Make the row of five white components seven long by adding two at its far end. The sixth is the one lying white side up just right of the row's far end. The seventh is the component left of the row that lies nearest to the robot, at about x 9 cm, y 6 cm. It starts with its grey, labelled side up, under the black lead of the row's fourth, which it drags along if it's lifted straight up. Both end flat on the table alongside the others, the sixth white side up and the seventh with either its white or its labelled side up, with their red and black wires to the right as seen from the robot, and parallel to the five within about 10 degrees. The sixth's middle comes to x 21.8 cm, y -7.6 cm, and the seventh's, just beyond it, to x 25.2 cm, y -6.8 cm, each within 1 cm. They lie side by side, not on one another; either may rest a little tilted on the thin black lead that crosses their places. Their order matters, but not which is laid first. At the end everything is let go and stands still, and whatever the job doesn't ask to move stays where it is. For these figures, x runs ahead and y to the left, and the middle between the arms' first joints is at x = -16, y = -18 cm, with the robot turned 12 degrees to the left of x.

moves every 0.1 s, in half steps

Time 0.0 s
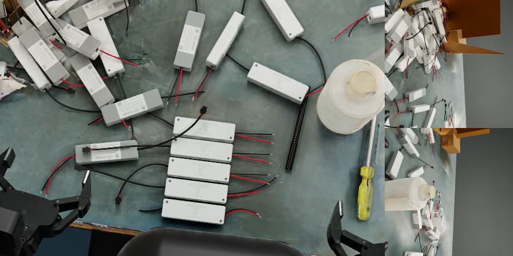C579 R566721270498525597600501502108e562679134 L454727284526529592596502472107e423680153

R463512523485480494491 L488502500491518507492
R426524547472460488491 L476504499482536515492
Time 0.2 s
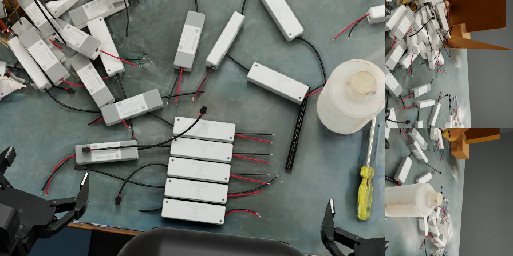C579 R561725272490534593599499511104e567683137 L453728283534535588593502464104e418679155

R410512563471452484483e623592586 L464498503483542521485e381468547
R410510567473454484488e623616628 L462498503483542521489e384466555
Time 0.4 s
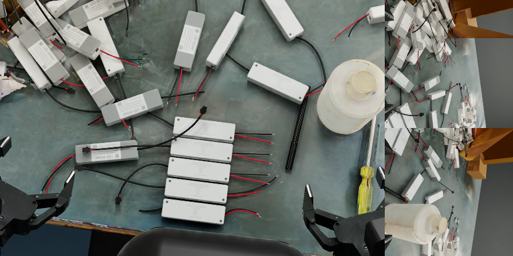C579 R552728277477547585596496528094e578692146 L450728283544543579586504449095e407676159

R409504569476452485483 L464502501481544523485
R409504569474452486488 L462502503481542523490
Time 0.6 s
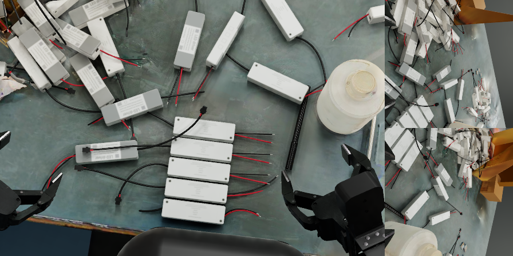C579 R545731281468555577591496541087e586702158 L447729283551550570579505439089e400674164

R419506572473452482484 L464504505483542521485
R426508577475454479489 L465506507483540521490
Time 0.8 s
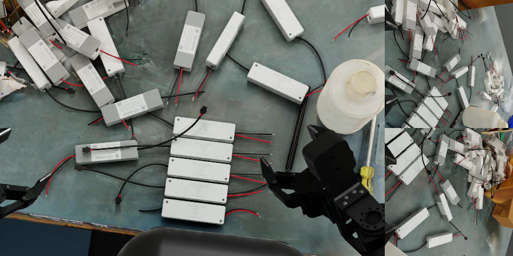C579 R535734288458569559580498560075e592713189 L444730282559561554565505424078e390671173

R452516575474458473487 L469510508483540523485
R472524571471460468491 L473514510485542522490
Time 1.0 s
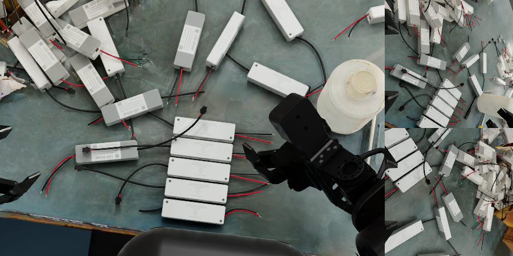C579 R529737293455577546570498571067e597711212 L441731282561568540552504415069e383669181

R508534568470468458490e577364732 L479522509485540524486
R521544566465466450494e544346726 L485530508486540526490
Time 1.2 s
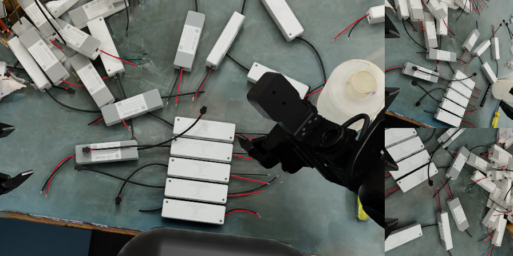C579 R527741297460585533562499579061e602702230 L439734283559576527538503408061e377666191

R545550574464468443492e508336711 L501542510488540528486
R557550577467470438494e471340682 L508556511488538530491
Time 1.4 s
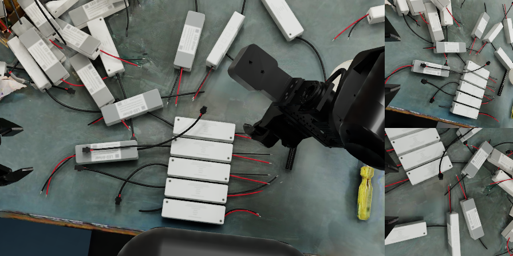C579 R530747302473595517552500585057e601688249 L439739284554583515525502403053e373663204

R556550569469470440492e438350650 L519566507490538532488
R551544563474470445495 L523572509493538533492
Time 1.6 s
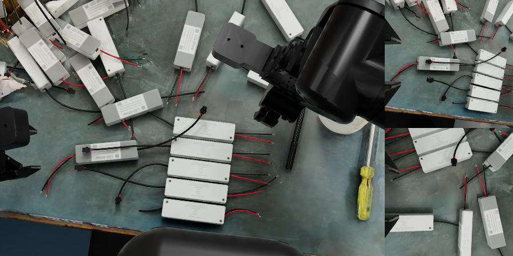C579 R534753308490599502542502591053e595675263 L442746285545589506511501401047e371660218

R534522540489484467500 L517544504495524519495
R519504520500496486500 L504514499497508506500
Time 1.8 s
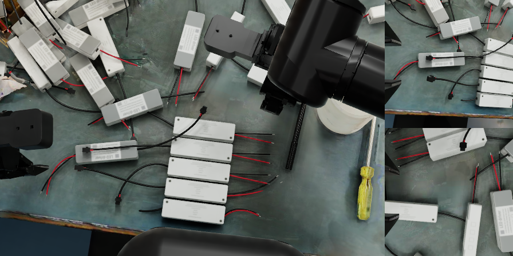C579 R537754311499600500538500592051e589669268 L443749285541591502504500400044e371658228

R506500503
hold
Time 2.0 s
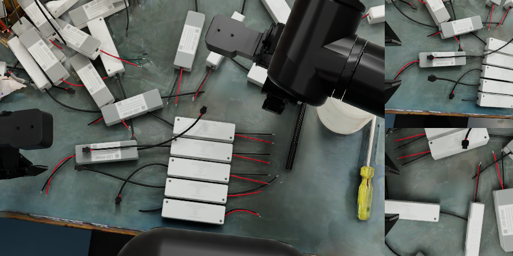C579 R538754311500600500538500592051e589668269 L443750285540592501504500400044e371658228

hold
hold
R503516520500506498500 L521526503501496494500
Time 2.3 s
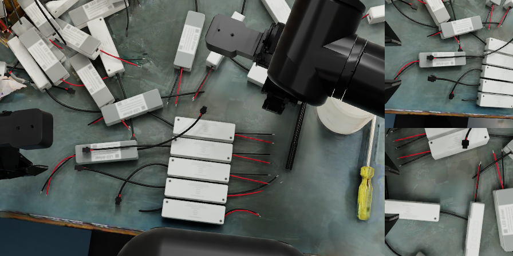C579 R538755312501600500539500592051e588668269 L444750286541591502505500400044e372657230

R505534538499510496500 L540552509502494488500
R507544535497510496500 L539566505498494488500
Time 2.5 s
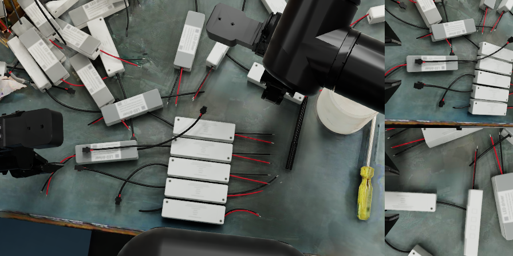C579 R538757316501600500542500591051e586669270 L448754287545589505507502400044e372656234

R508546525497510496500 L536570501497494490500
R506542511499506496500 L528562498497498494500
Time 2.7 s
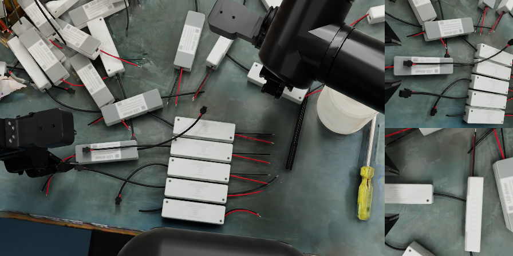C579 R539762319503600499545499589051e582671271 L453761288550587506510501400044e376654247

R500538500e484502504 L521554493
R499528496e491494505 L513538494
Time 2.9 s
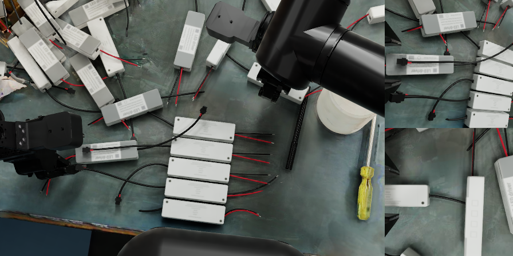C579 R539766319503600499545500589051e581671271 L455766288550587505510500400044e379654253

R506514501 L512526496
R502504502500500500469 L506514499500498500476
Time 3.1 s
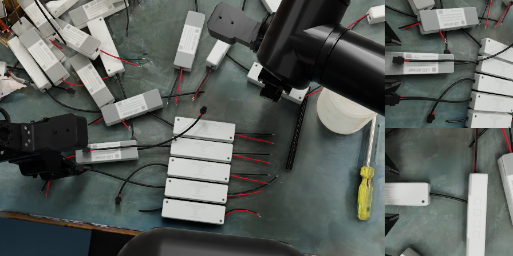C579 R539767319503600499545500589046e581671271 L456768288550587505510500400040e380655255

R500502500500500500469 L502504498500500500476
R500502500500500500479 L500500498500500498484
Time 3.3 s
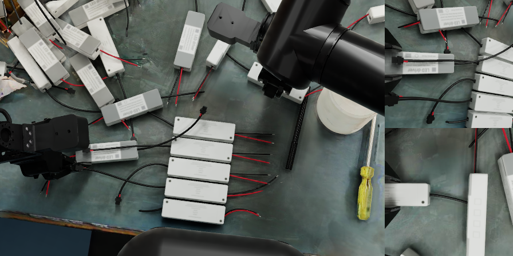C579 R539767319503600499545500589030e581671271 L456769288550587505510500400030e380655256

R500502500500500500491 L500500500500500498491
R500500500500500500491 L498502500500500500491
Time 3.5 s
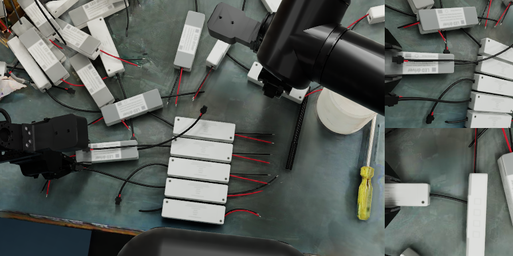C579 R539767319503600499545500589030e580671271 L456769288550586505510500400030e380655255

R500500500500500500491 L498502498500500500491
hold
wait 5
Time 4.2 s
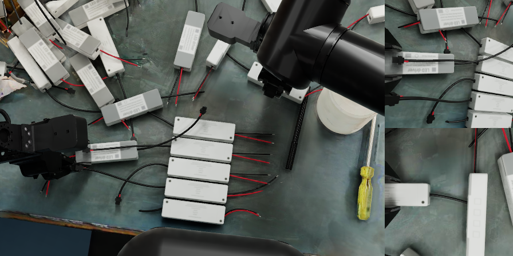C579 R539767319503600499545500589030e581671271 L456769288550586505510500400030e380655255

R498480500 L475496495488510500490
R498460500 L450494491476520499490
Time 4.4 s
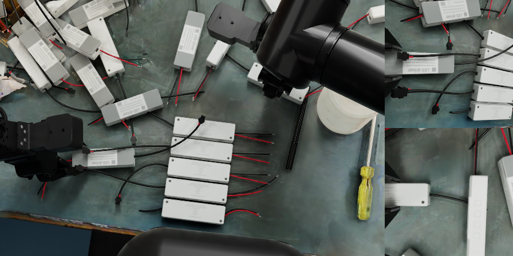C579 R539765318503600498545500589030e581670272 L453768285551586495503493400030e380655254

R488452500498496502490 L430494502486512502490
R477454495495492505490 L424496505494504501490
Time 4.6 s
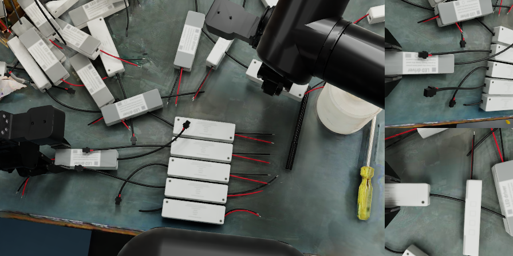C579 R537761318502600497544502590029e581667272 L446768285550586489499488401030e378654251

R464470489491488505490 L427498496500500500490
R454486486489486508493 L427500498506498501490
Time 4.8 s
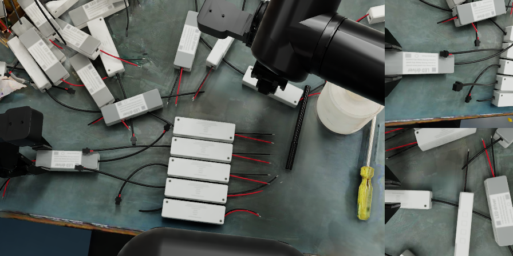C579 R535758317500600494541506591022e580665273 L440768285550586489499488401030e376655247

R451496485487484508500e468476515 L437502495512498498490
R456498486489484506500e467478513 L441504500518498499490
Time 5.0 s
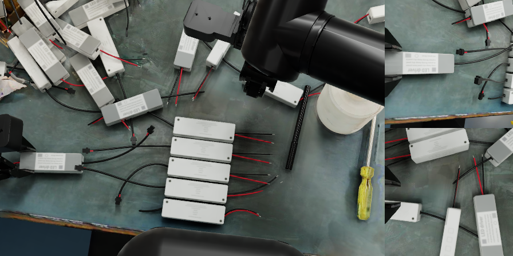C579 R529758315497599488535512593021e577663274 L433768284550586493499492400030e374656239

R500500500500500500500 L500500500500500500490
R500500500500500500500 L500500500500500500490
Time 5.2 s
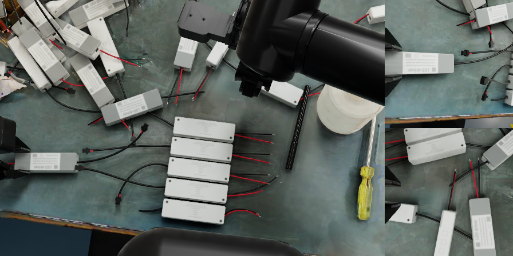C579 R528758315497599487534513593021e576662275 L431768284550586495499495400031e373657236

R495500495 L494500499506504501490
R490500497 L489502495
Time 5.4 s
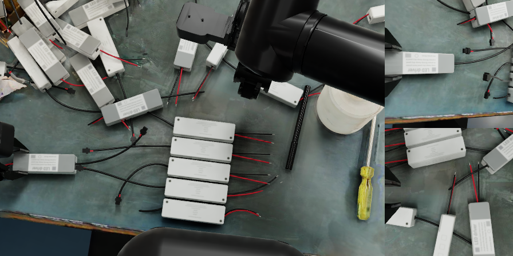C579 R526758314497599486532514594021e575662275 L430769283550587496499496400030e373657235

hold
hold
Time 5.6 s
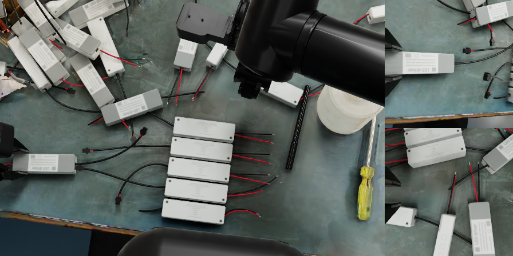C579 R526758314497599486532514594021e575662275 L430769283550587496499496400030e372657235

hold
R521508507508506499530 L496498503
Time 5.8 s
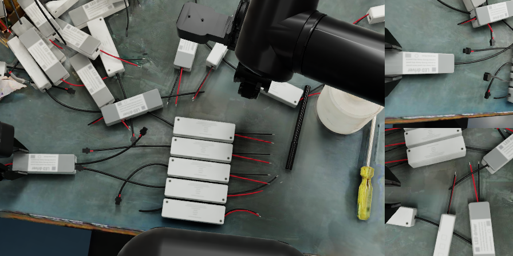C579 R527758315497599488533512594025e576662275 L430769283550587496499496400030e372657235

R538516513516512500530 L490496503502500500490
R546524508514516500520 L489500506506500499490
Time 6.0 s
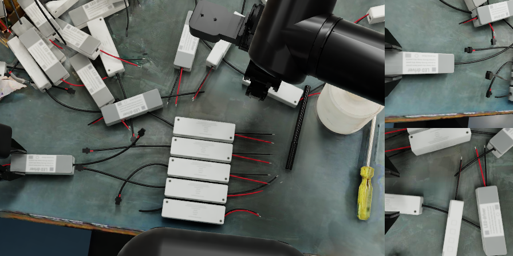C579 R531759317497600494536507593045e579663274 L429768283550587496499496400030e372657234

R543524504514514500505 L489502508508500499490
R529528502510510501500 L492502503504500499514
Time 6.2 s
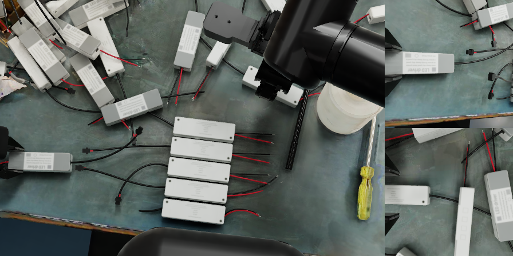C579 R536762318497600501542501591050e584667271 L428768284550587499498500400031e372657233

R516532496504506501500 L496502499500498500508
R503530495 L500502500501498508505
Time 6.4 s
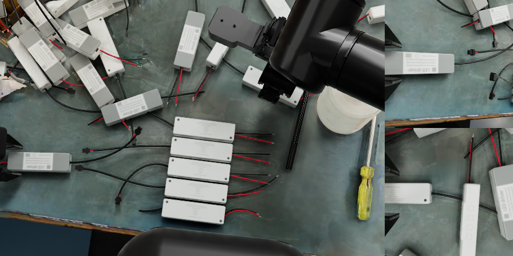C579 R537765318497600502543500590050e585669270 L427769284549587499499499400038e372657232

R502528498 L502502500500500516500
R500522498 L510496503502502540500
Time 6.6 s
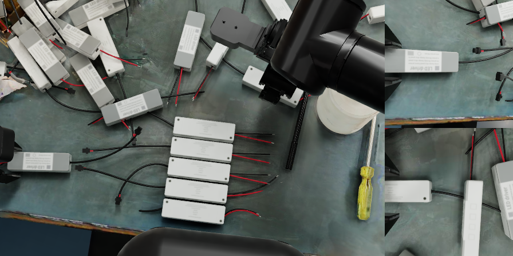C579 R538767318497600502544499590050e585670270 L426770283540592499500499400038e372657233

R497516494 L513494506502500556500
R497508496 L523486505504504540500
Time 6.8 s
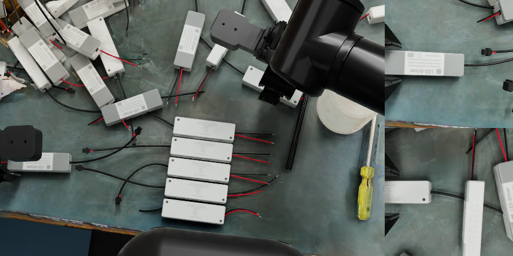C579 R538768318497600502544499590050e585671270 L426770284524597500502499400038e373656238

R497504496500500500471e495492505 L520490499502506544500
R498502498500500500471e495492505 L508498499501502563500
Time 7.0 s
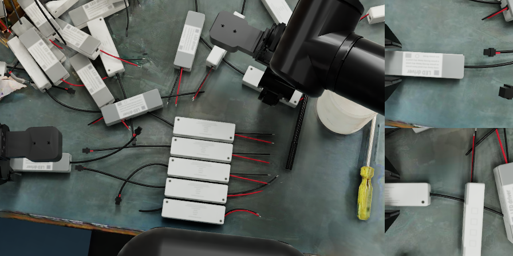C579 R537769317497600502544500590036e585670270 L426769284502600500503500400038e378653252

R500500502500500498480 L520494499499510538500
R498500500500500500491 L520498499499508508500
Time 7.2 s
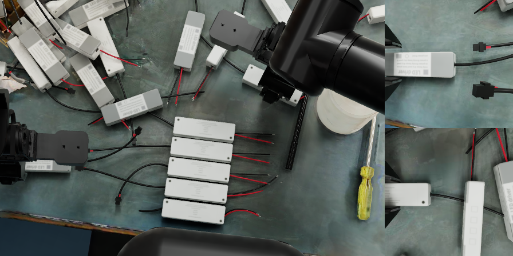C579 R537769318497600502544499590031e584670270 L429768284492600500499500400038e385653263

R500500498500500500491 L499502496
R500500498500500500491
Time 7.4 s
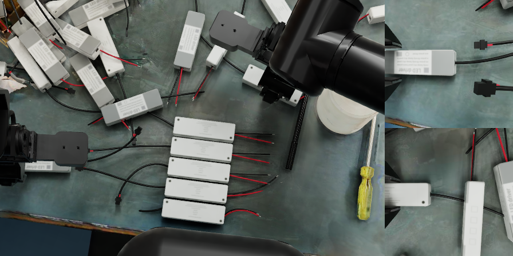C579 R537769318497600502544499590031e585669270 L429769284492600500499500400038e385653263

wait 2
R498472498
R498446498
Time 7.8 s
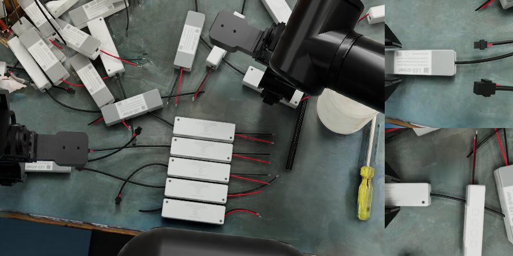C579 R537766317497600501544500590031e585668270 L429769284492600500499500400038e385653263

R478440499494492503490
R459450494488486504490
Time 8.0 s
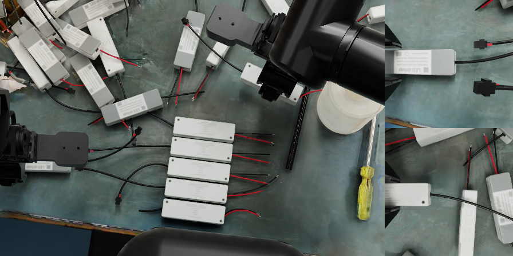C579 R535760316496600497541504591031e584665272 L429769284492600500499500400038e385653263

R446472487484482504490
R439488486482480504490
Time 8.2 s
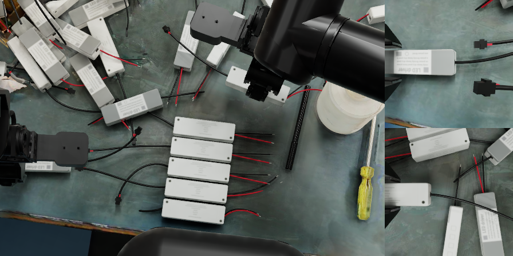C579 R528758314494599490535511593031e580662274 L429769284492600500499500400038e385653263

R441498484482478504490
R439498482482478504490
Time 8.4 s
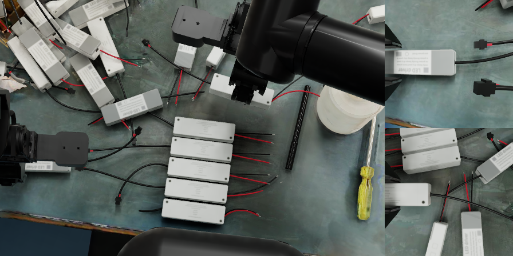C579 R522758312493598483527519595031e574661276 L429769284492600500499500400038e385653263

R441502484482480504490
R439506484482480504490
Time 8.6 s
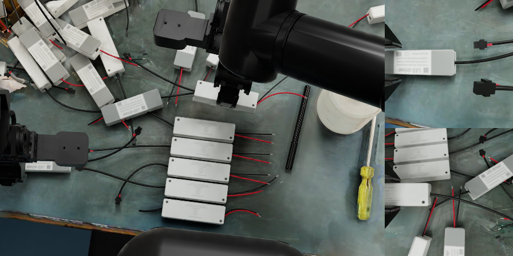C579 R515758309492596475519526595031e568661277 L429769284492600500499500400038e385653263

R452520487486484504490
R460532489488486504490e451538495
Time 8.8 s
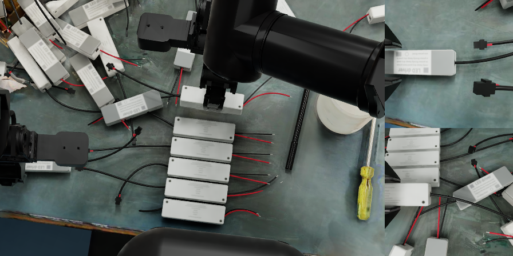C579 R511760309492595470513530594031e563662277 L429769284492600500499500400038e385653263

R481526491492492501490e473532494
R489512491
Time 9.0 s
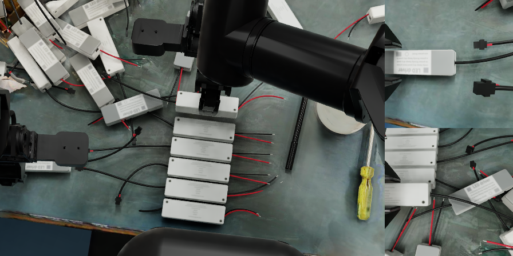C579 R509762308493594468511533594031e560665276 L429769284492600500499500400038e385653263

hold
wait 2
R498508498
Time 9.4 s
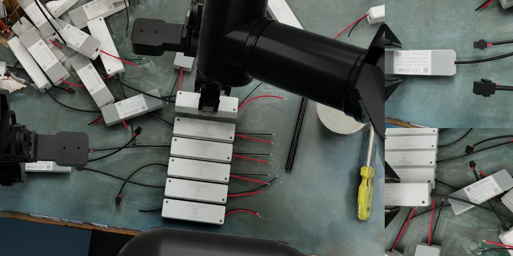C579 R509762308493594468511533594031e560665276 L429769284492600500499500400038e385653263

R498516498
R500520498
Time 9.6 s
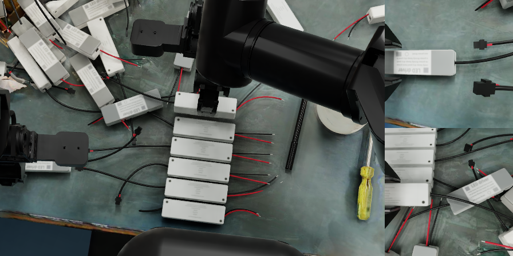C579 R508764308492594468511533594031e560666276 L429769284492600500499500400038e385653263

R502516498
R501516496 L500500500500500500482
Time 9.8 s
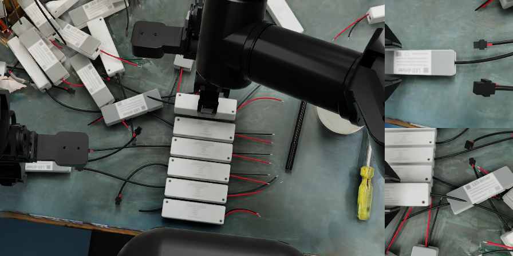C579 R509765308492594468511533594031e559668276 L429769284492600500499500400036e385653263

R499516496e503526492 L500500500500500500482
R499516496e503528492 L500500500500500500488
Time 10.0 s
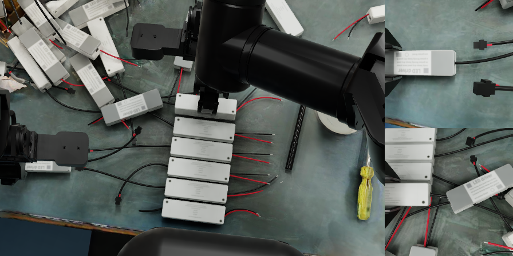C579 R509766308493595469510532594031e559669275 L429769284492600500499500400030e385653263

R499512494 L500500500500500500491
R502506498 L500500500500500500491
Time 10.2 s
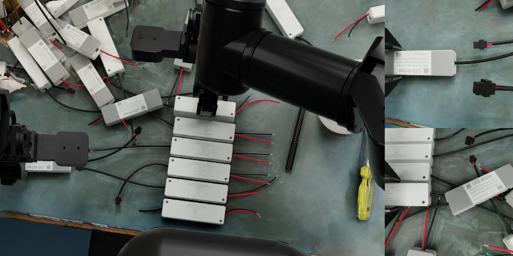C579 R508767307492594468510533594031e560671275 L429769284492600500499500400030e385653263

L500500500500500500491
hold
hold
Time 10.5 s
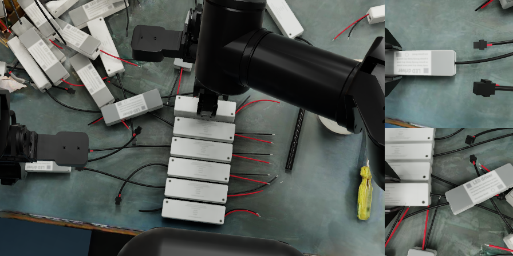C579 R508767307492594468511533594031e560671275 L429769284492600500499500400030e385652263

R502500500500502500515 L500462500500496500490
R502500500500502500515 L500424500
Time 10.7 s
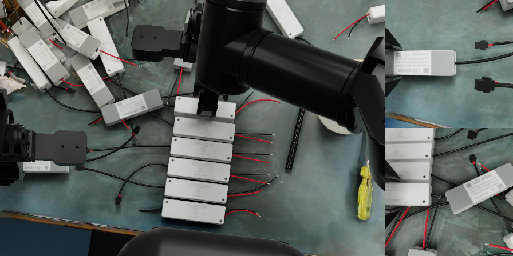C579 R508767307492594468511533594032e560671275 L428766283491600499500499400030e384652262

R502498500500500500512 L505404505502492498490
R500496498 L507404507502490498490
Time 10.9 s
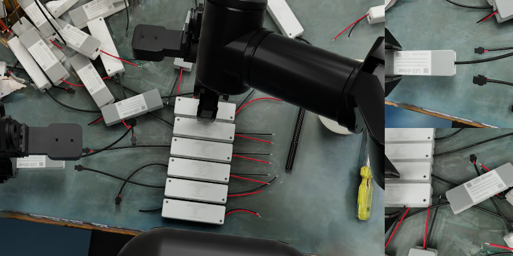C579 R508767307492594468511533594044e560671275 L428757283491600498502499400030e381649258

R504460497502502500500 L541426520502464498490
R508424499504504499500 L571446534504440499490
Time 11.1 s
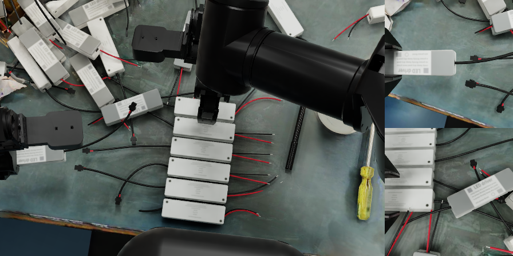C579 R509765306492594468512533594044e561670275 L430750283492600497511498401030e381647257

R527408476514516500500e590480493 L597468547502424502490e577500600
R547408445524528499500e623516473 L618476550500410500490e587496603
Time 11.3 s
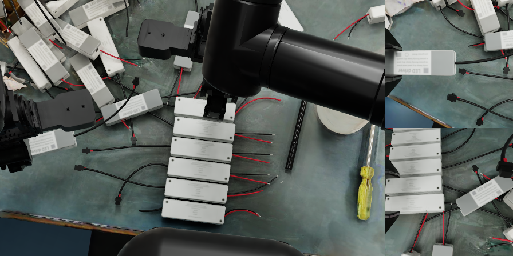C579 R513754303492597476521525595044e572667274 L436748286493600497530499405030e386647264

R561424419520530501500 L635480556500394500490e591494598
R569438418516530500500 L642482563500382502490e589494588
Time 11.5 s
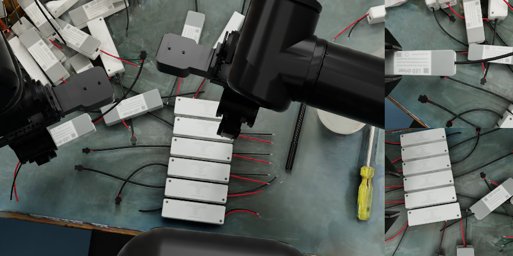C579 R519748296490598484530519594044e583669271 L446747289496600496550498413030e391647271

R590454421513534492500 L641486569499376506490e586498579
R611456416514538488500e618454449 L631492570497374510490e580502565
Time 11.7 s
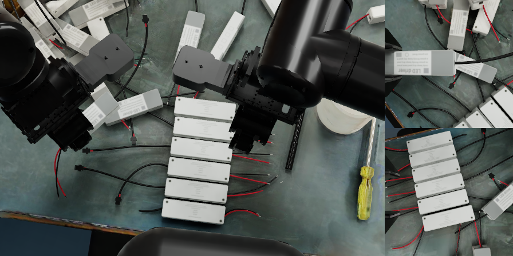C579 R524746291490599487537515592044e590667268 L458746293499600495574497433030e397646276

R630452405514544484500e638434432 L618498566495378511490e570510555
R645452399514548482500e649424412 L605504556495390509490e560518542
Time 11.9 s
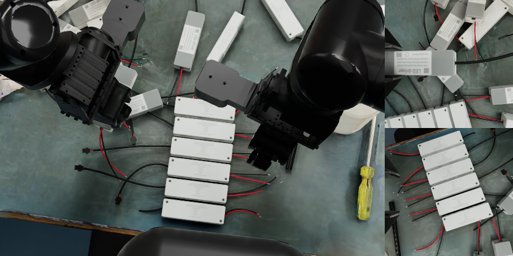C579 R533743284492599493547510588044e600663263 L471745300499600493596499471030e404647281

R653454396511552480500e646428393 L590512540497414505490
R645462399509548481500e630444377 L587512530498428500490
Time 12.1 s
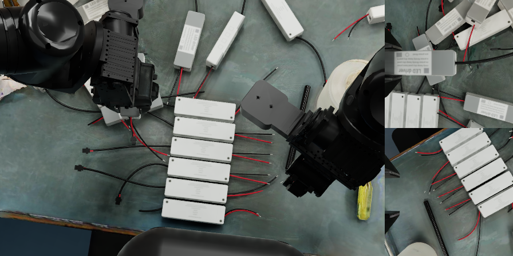C579 R548738274498600499563502578044e613657254 L480747304500600492600500502030e409650284

R577484443505522491500 L587514530498428500490
R518496483 L587516530500428500490e549566517
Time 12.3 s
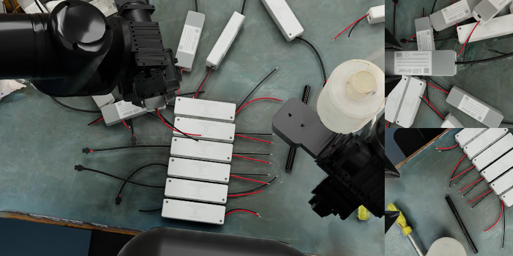C579 R554737270500600500567500574044e619655247 L488748309502600492596500529030e415654287

L589518528500428500490e552588511
L594518521497428496490
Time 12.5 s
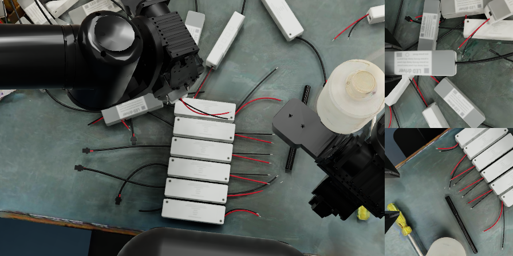C579 R554737270500600500567500574044e619655247 L497750312503600494584501554030e421663288

L583524519497428496490
L569528519497426496490e572584494
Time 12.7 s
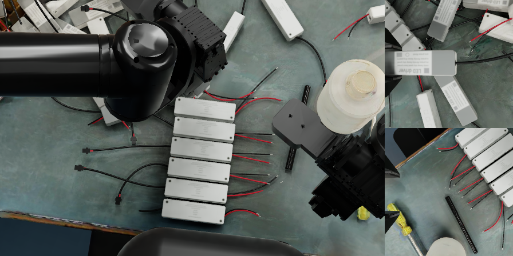C579 R554737269500600500567500574044e619655247 L505752315506600495567500575030e428670288

L559534514497426496490
L556538512497426496490
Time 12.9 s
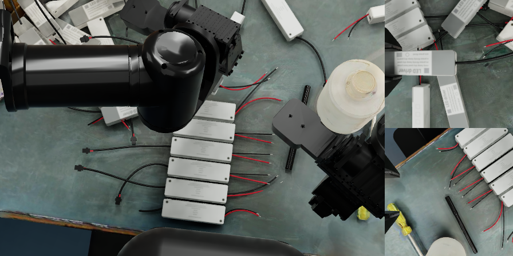C579 R554737270500600500567500574044e619655247 L510755317508600497544499590030e437678287

Re499488504 L555538515498426498490
Re499488504 L552538513498426498490e603576459
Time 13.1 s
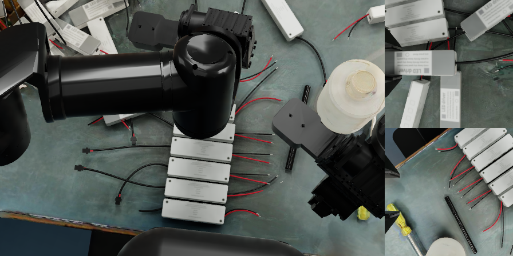C579 R554737270500600500567500574044e619654247 L516759319508600500518498598030e446685284

L533522505498458498490e562550469
L513512490494488499490
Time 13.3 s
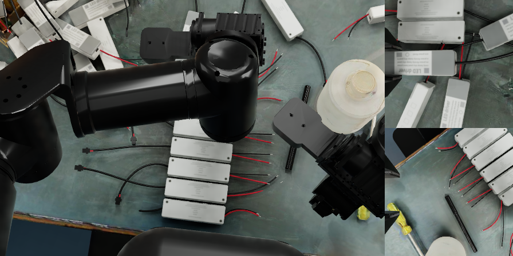C579 R554737270500600500567500574044e619653247 L519761319509600499507500600030e452689281

hold
hold
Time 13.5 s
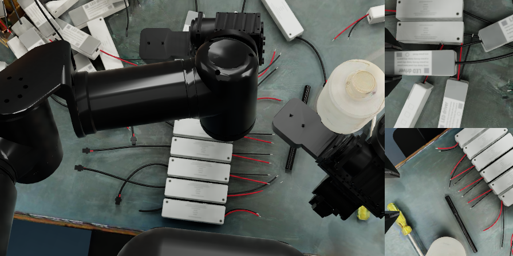C579 R554737270500600500567500574044e619653247 L518761319509600499506501600030e452689281

L501498504
L501498504
hold
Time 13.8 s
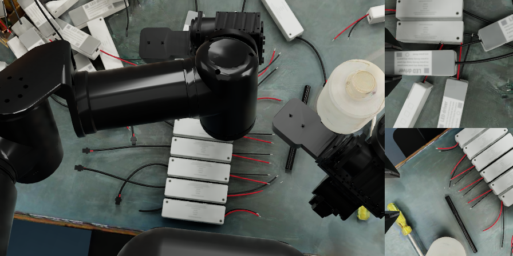C579 R554737270500600500567500574044e619653247 L518761319509600499506501600030e452689281

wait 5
L498514500
L496528501
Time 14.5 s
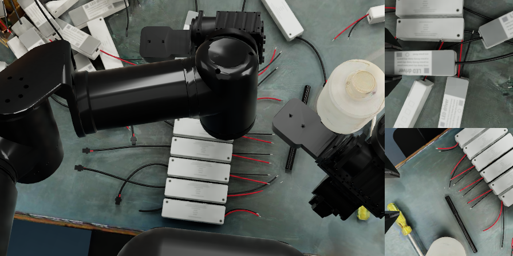C579 R554737270500600500567500574044e619653247 L518762320509600500506500600030e452690281

L494538497500498500490
L495540495e502540471
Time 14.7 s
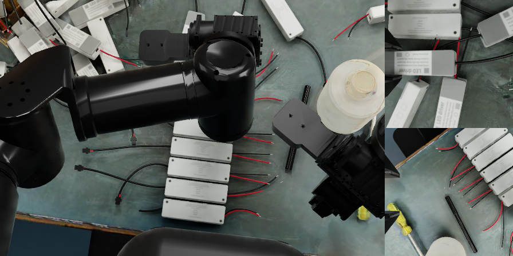C579 R554737270500600500567500574044e619653247 L518766320509600501506499600030e452692279

L497526494500492498490e508540469
L498516488496484499490
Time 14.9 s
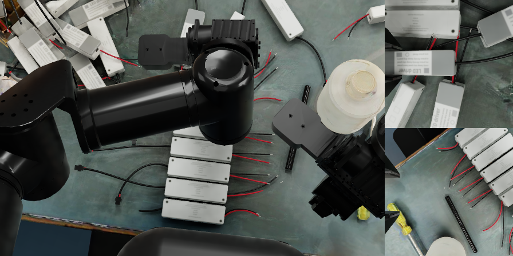C579 R554737270500600500567500574044e619653247 L517768320509600501502499600030e453695277

L499506494498482498490
L500502498500482500490
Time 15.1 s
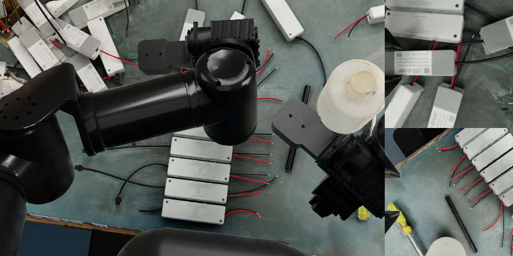C579 R554737270500600500567500574044e619653247 L517768320509600501496499600030e454696276

L497504496498488500514
L502502498498496500508e505510489
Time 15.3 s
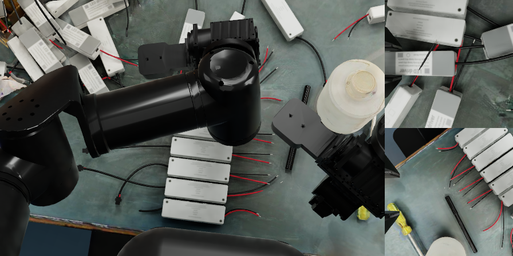C579 R554737270500600500567500574044e619653247 L517768320509600502493499600035e455697275

L498504498500500500505e501510492
L501506492
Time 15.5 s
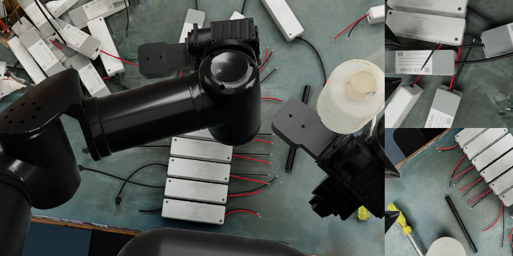C579 R554737270500600500567500574044e619653247 L518768320509600502493499600038e456698275

L499504496
L496504499
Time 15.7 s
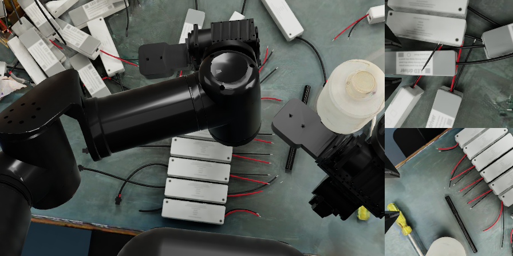C579 R554737270500600500567500574044e619653247 L518768320509600502493499600038e456697275

L496500501486504498500
L496496501471510496500
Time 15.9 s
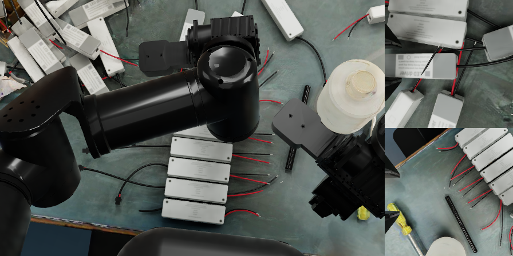C579 R554737270500600500567500574044e619653247 L518768318511599493496507600038e456696276

L492490513469510496500
L494490513469510494500
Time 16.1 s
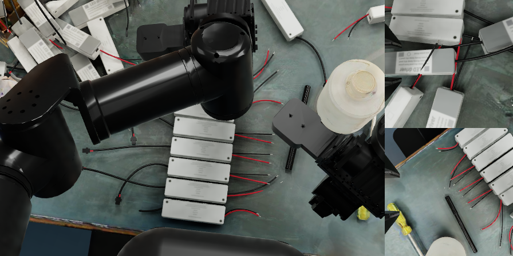C579 R554737270500600500567500574044e619653247 L518767319512597481501519598038e457693278

L496494501484510498505
L497498490498510500505
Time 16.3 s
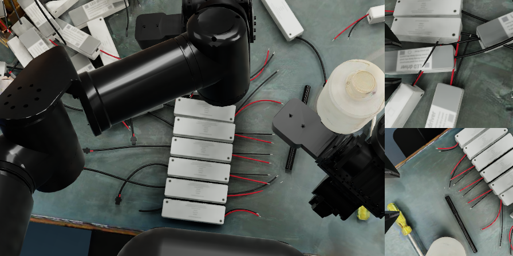C579 R554737270500600500567500574044e619653247 L518767319512596477505523597041e457691279

L500502486500508500500
L498506486498506500505
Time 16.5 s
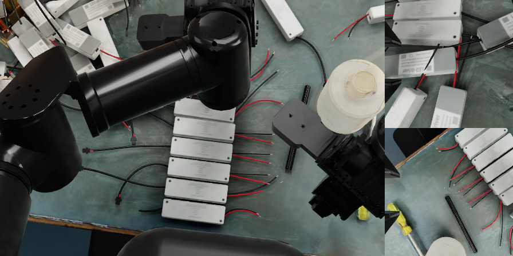C579 R554737270500600500567500574044e619653247 L518766318511596476507523597043e457692279

L497506482498506500500
L499506480500506500500
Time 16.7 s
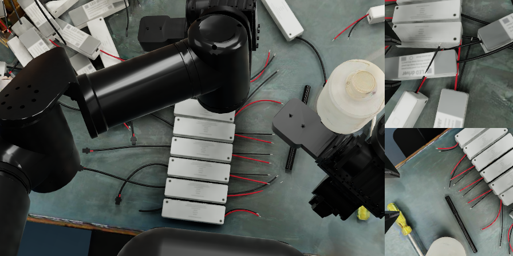C579 R554737270500600500567500574044e619653247 L518767317511596476510523597046e456692279

L497506482500506502500
L499506482498508502500
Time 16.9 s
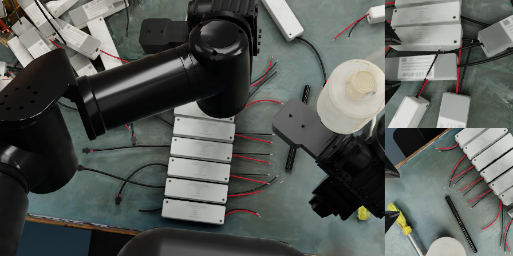C579 R554737270500600500567500574044e619653247 L518767315510597476512523597046e455692279

L497504482498508500500
L498502488
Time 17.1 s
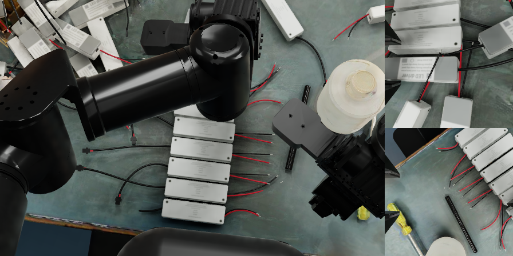C579 R554737270500600500567500574044e619653247 L518767314509596475514523596046e455692279

L497504492
L497504494
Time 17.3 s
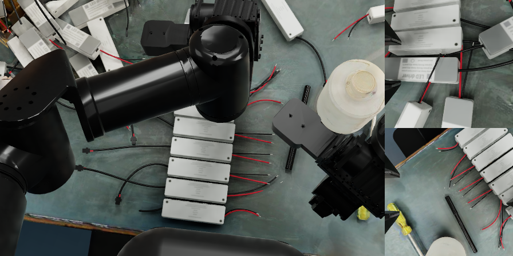C579 R554737270500600500567500574044e619653247 L519767313509596475515523596046e455693279

L495504497
L495504497
L495504497
L495504497
L495504497
L497504496
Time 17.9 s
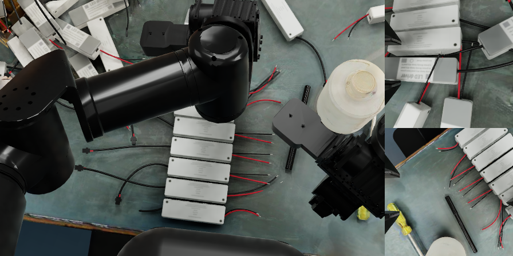C579 R554737270500600500567500574044e619653247 L518767313509596475515523596046e455693279

L498504498
hold
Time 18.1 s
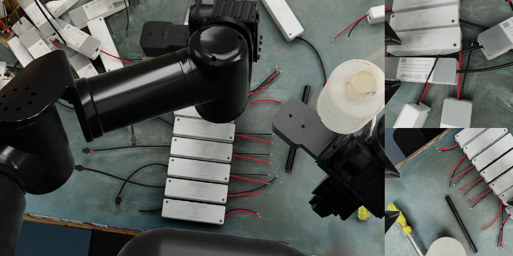C579 R554737270500600500567500574044e619653247 L518767313509596475515524596046e455693279

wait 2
L500496502
L501492506
L501468508500500500508
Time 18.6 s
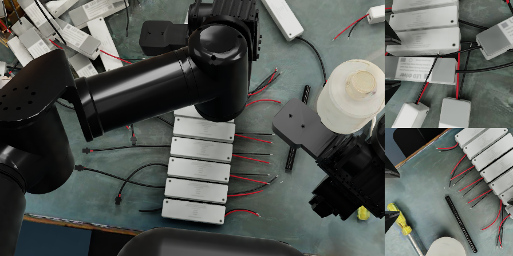C579 R554737270500600500567500574044e619653247 L518767313509596475515524596046e455693279

L501444508502500500508
L492428497512500502507
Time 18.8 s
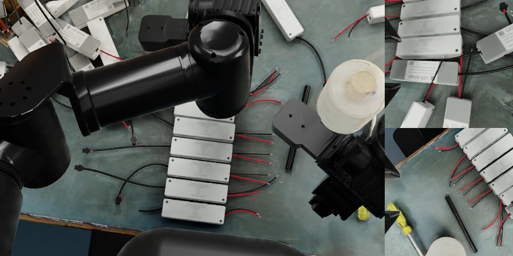C579 R554737270500600500567500574044e619653247 L517760313509597476514523596054e453690281

L479424483521500505500
L477424469523500505500
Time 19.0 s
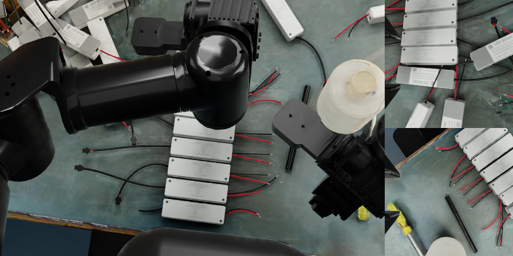C579 R554737270500600500567500574044e619653247 L515753311507598483512516598055e448688282

L475424465525500507500
L485454480517502504500e480464519
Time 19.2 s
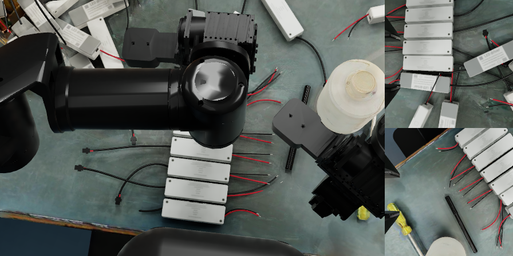C579 R554737270500600500567500574044e619653247 L513747308505599490511509599055e445686284

L497484494506504501500e493480511
L497494505
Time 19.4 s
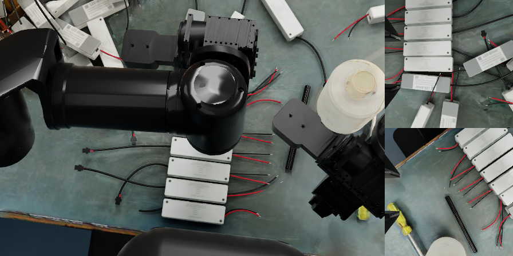C579 R554737270500600500567500574044e619653247 L512745308504600492513507599055e445683285

hold
hold
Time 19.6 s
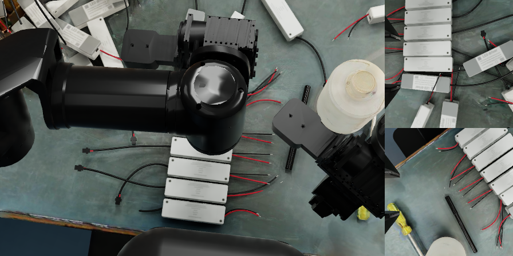C579 R554737270500600500567500574044e619653247 L512745308504600492513507599055e445683285

hold
hold
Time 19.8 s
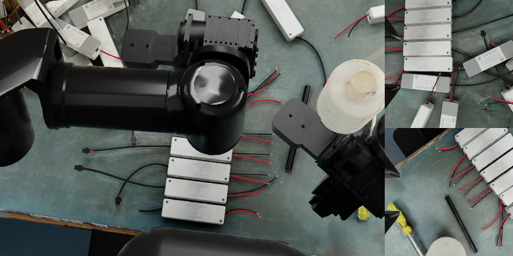C579 R554737270500600500567500574044e619653247 L512745308504600492513507599055e445683285

hold
hold
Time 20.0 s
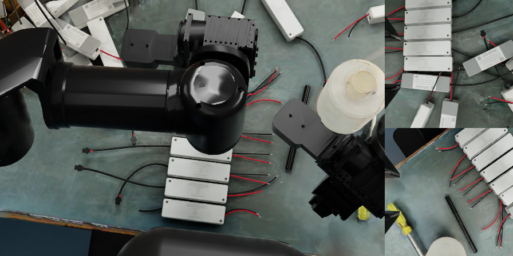C579 R554737270500600500567500574044e619653247 L512745308504600493513507599055e445683285

hold
hold
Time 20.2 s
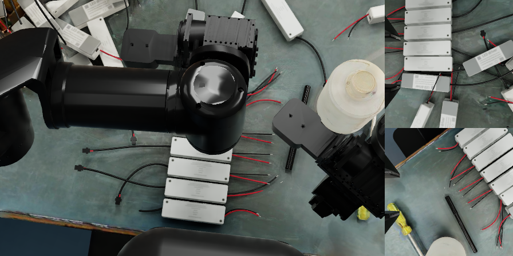C579 R554737270500600500567500574044e619653247 L512745308504600493513507599055e445683285

hold
hold
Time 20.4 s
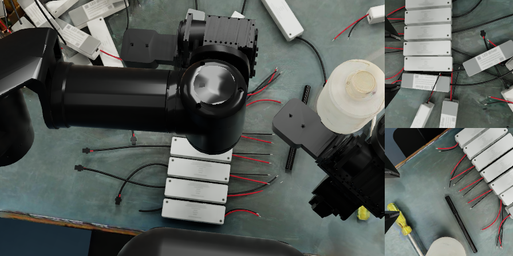C579 R554737270500600500567500574044e619653247 L512745308504600493513507599055e445683285

hold
hold
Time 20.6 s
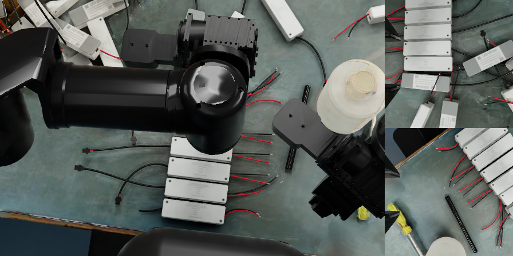C579 R554737270500600500567500574044e619653247 L512745308504600493513507599055e445683285

done
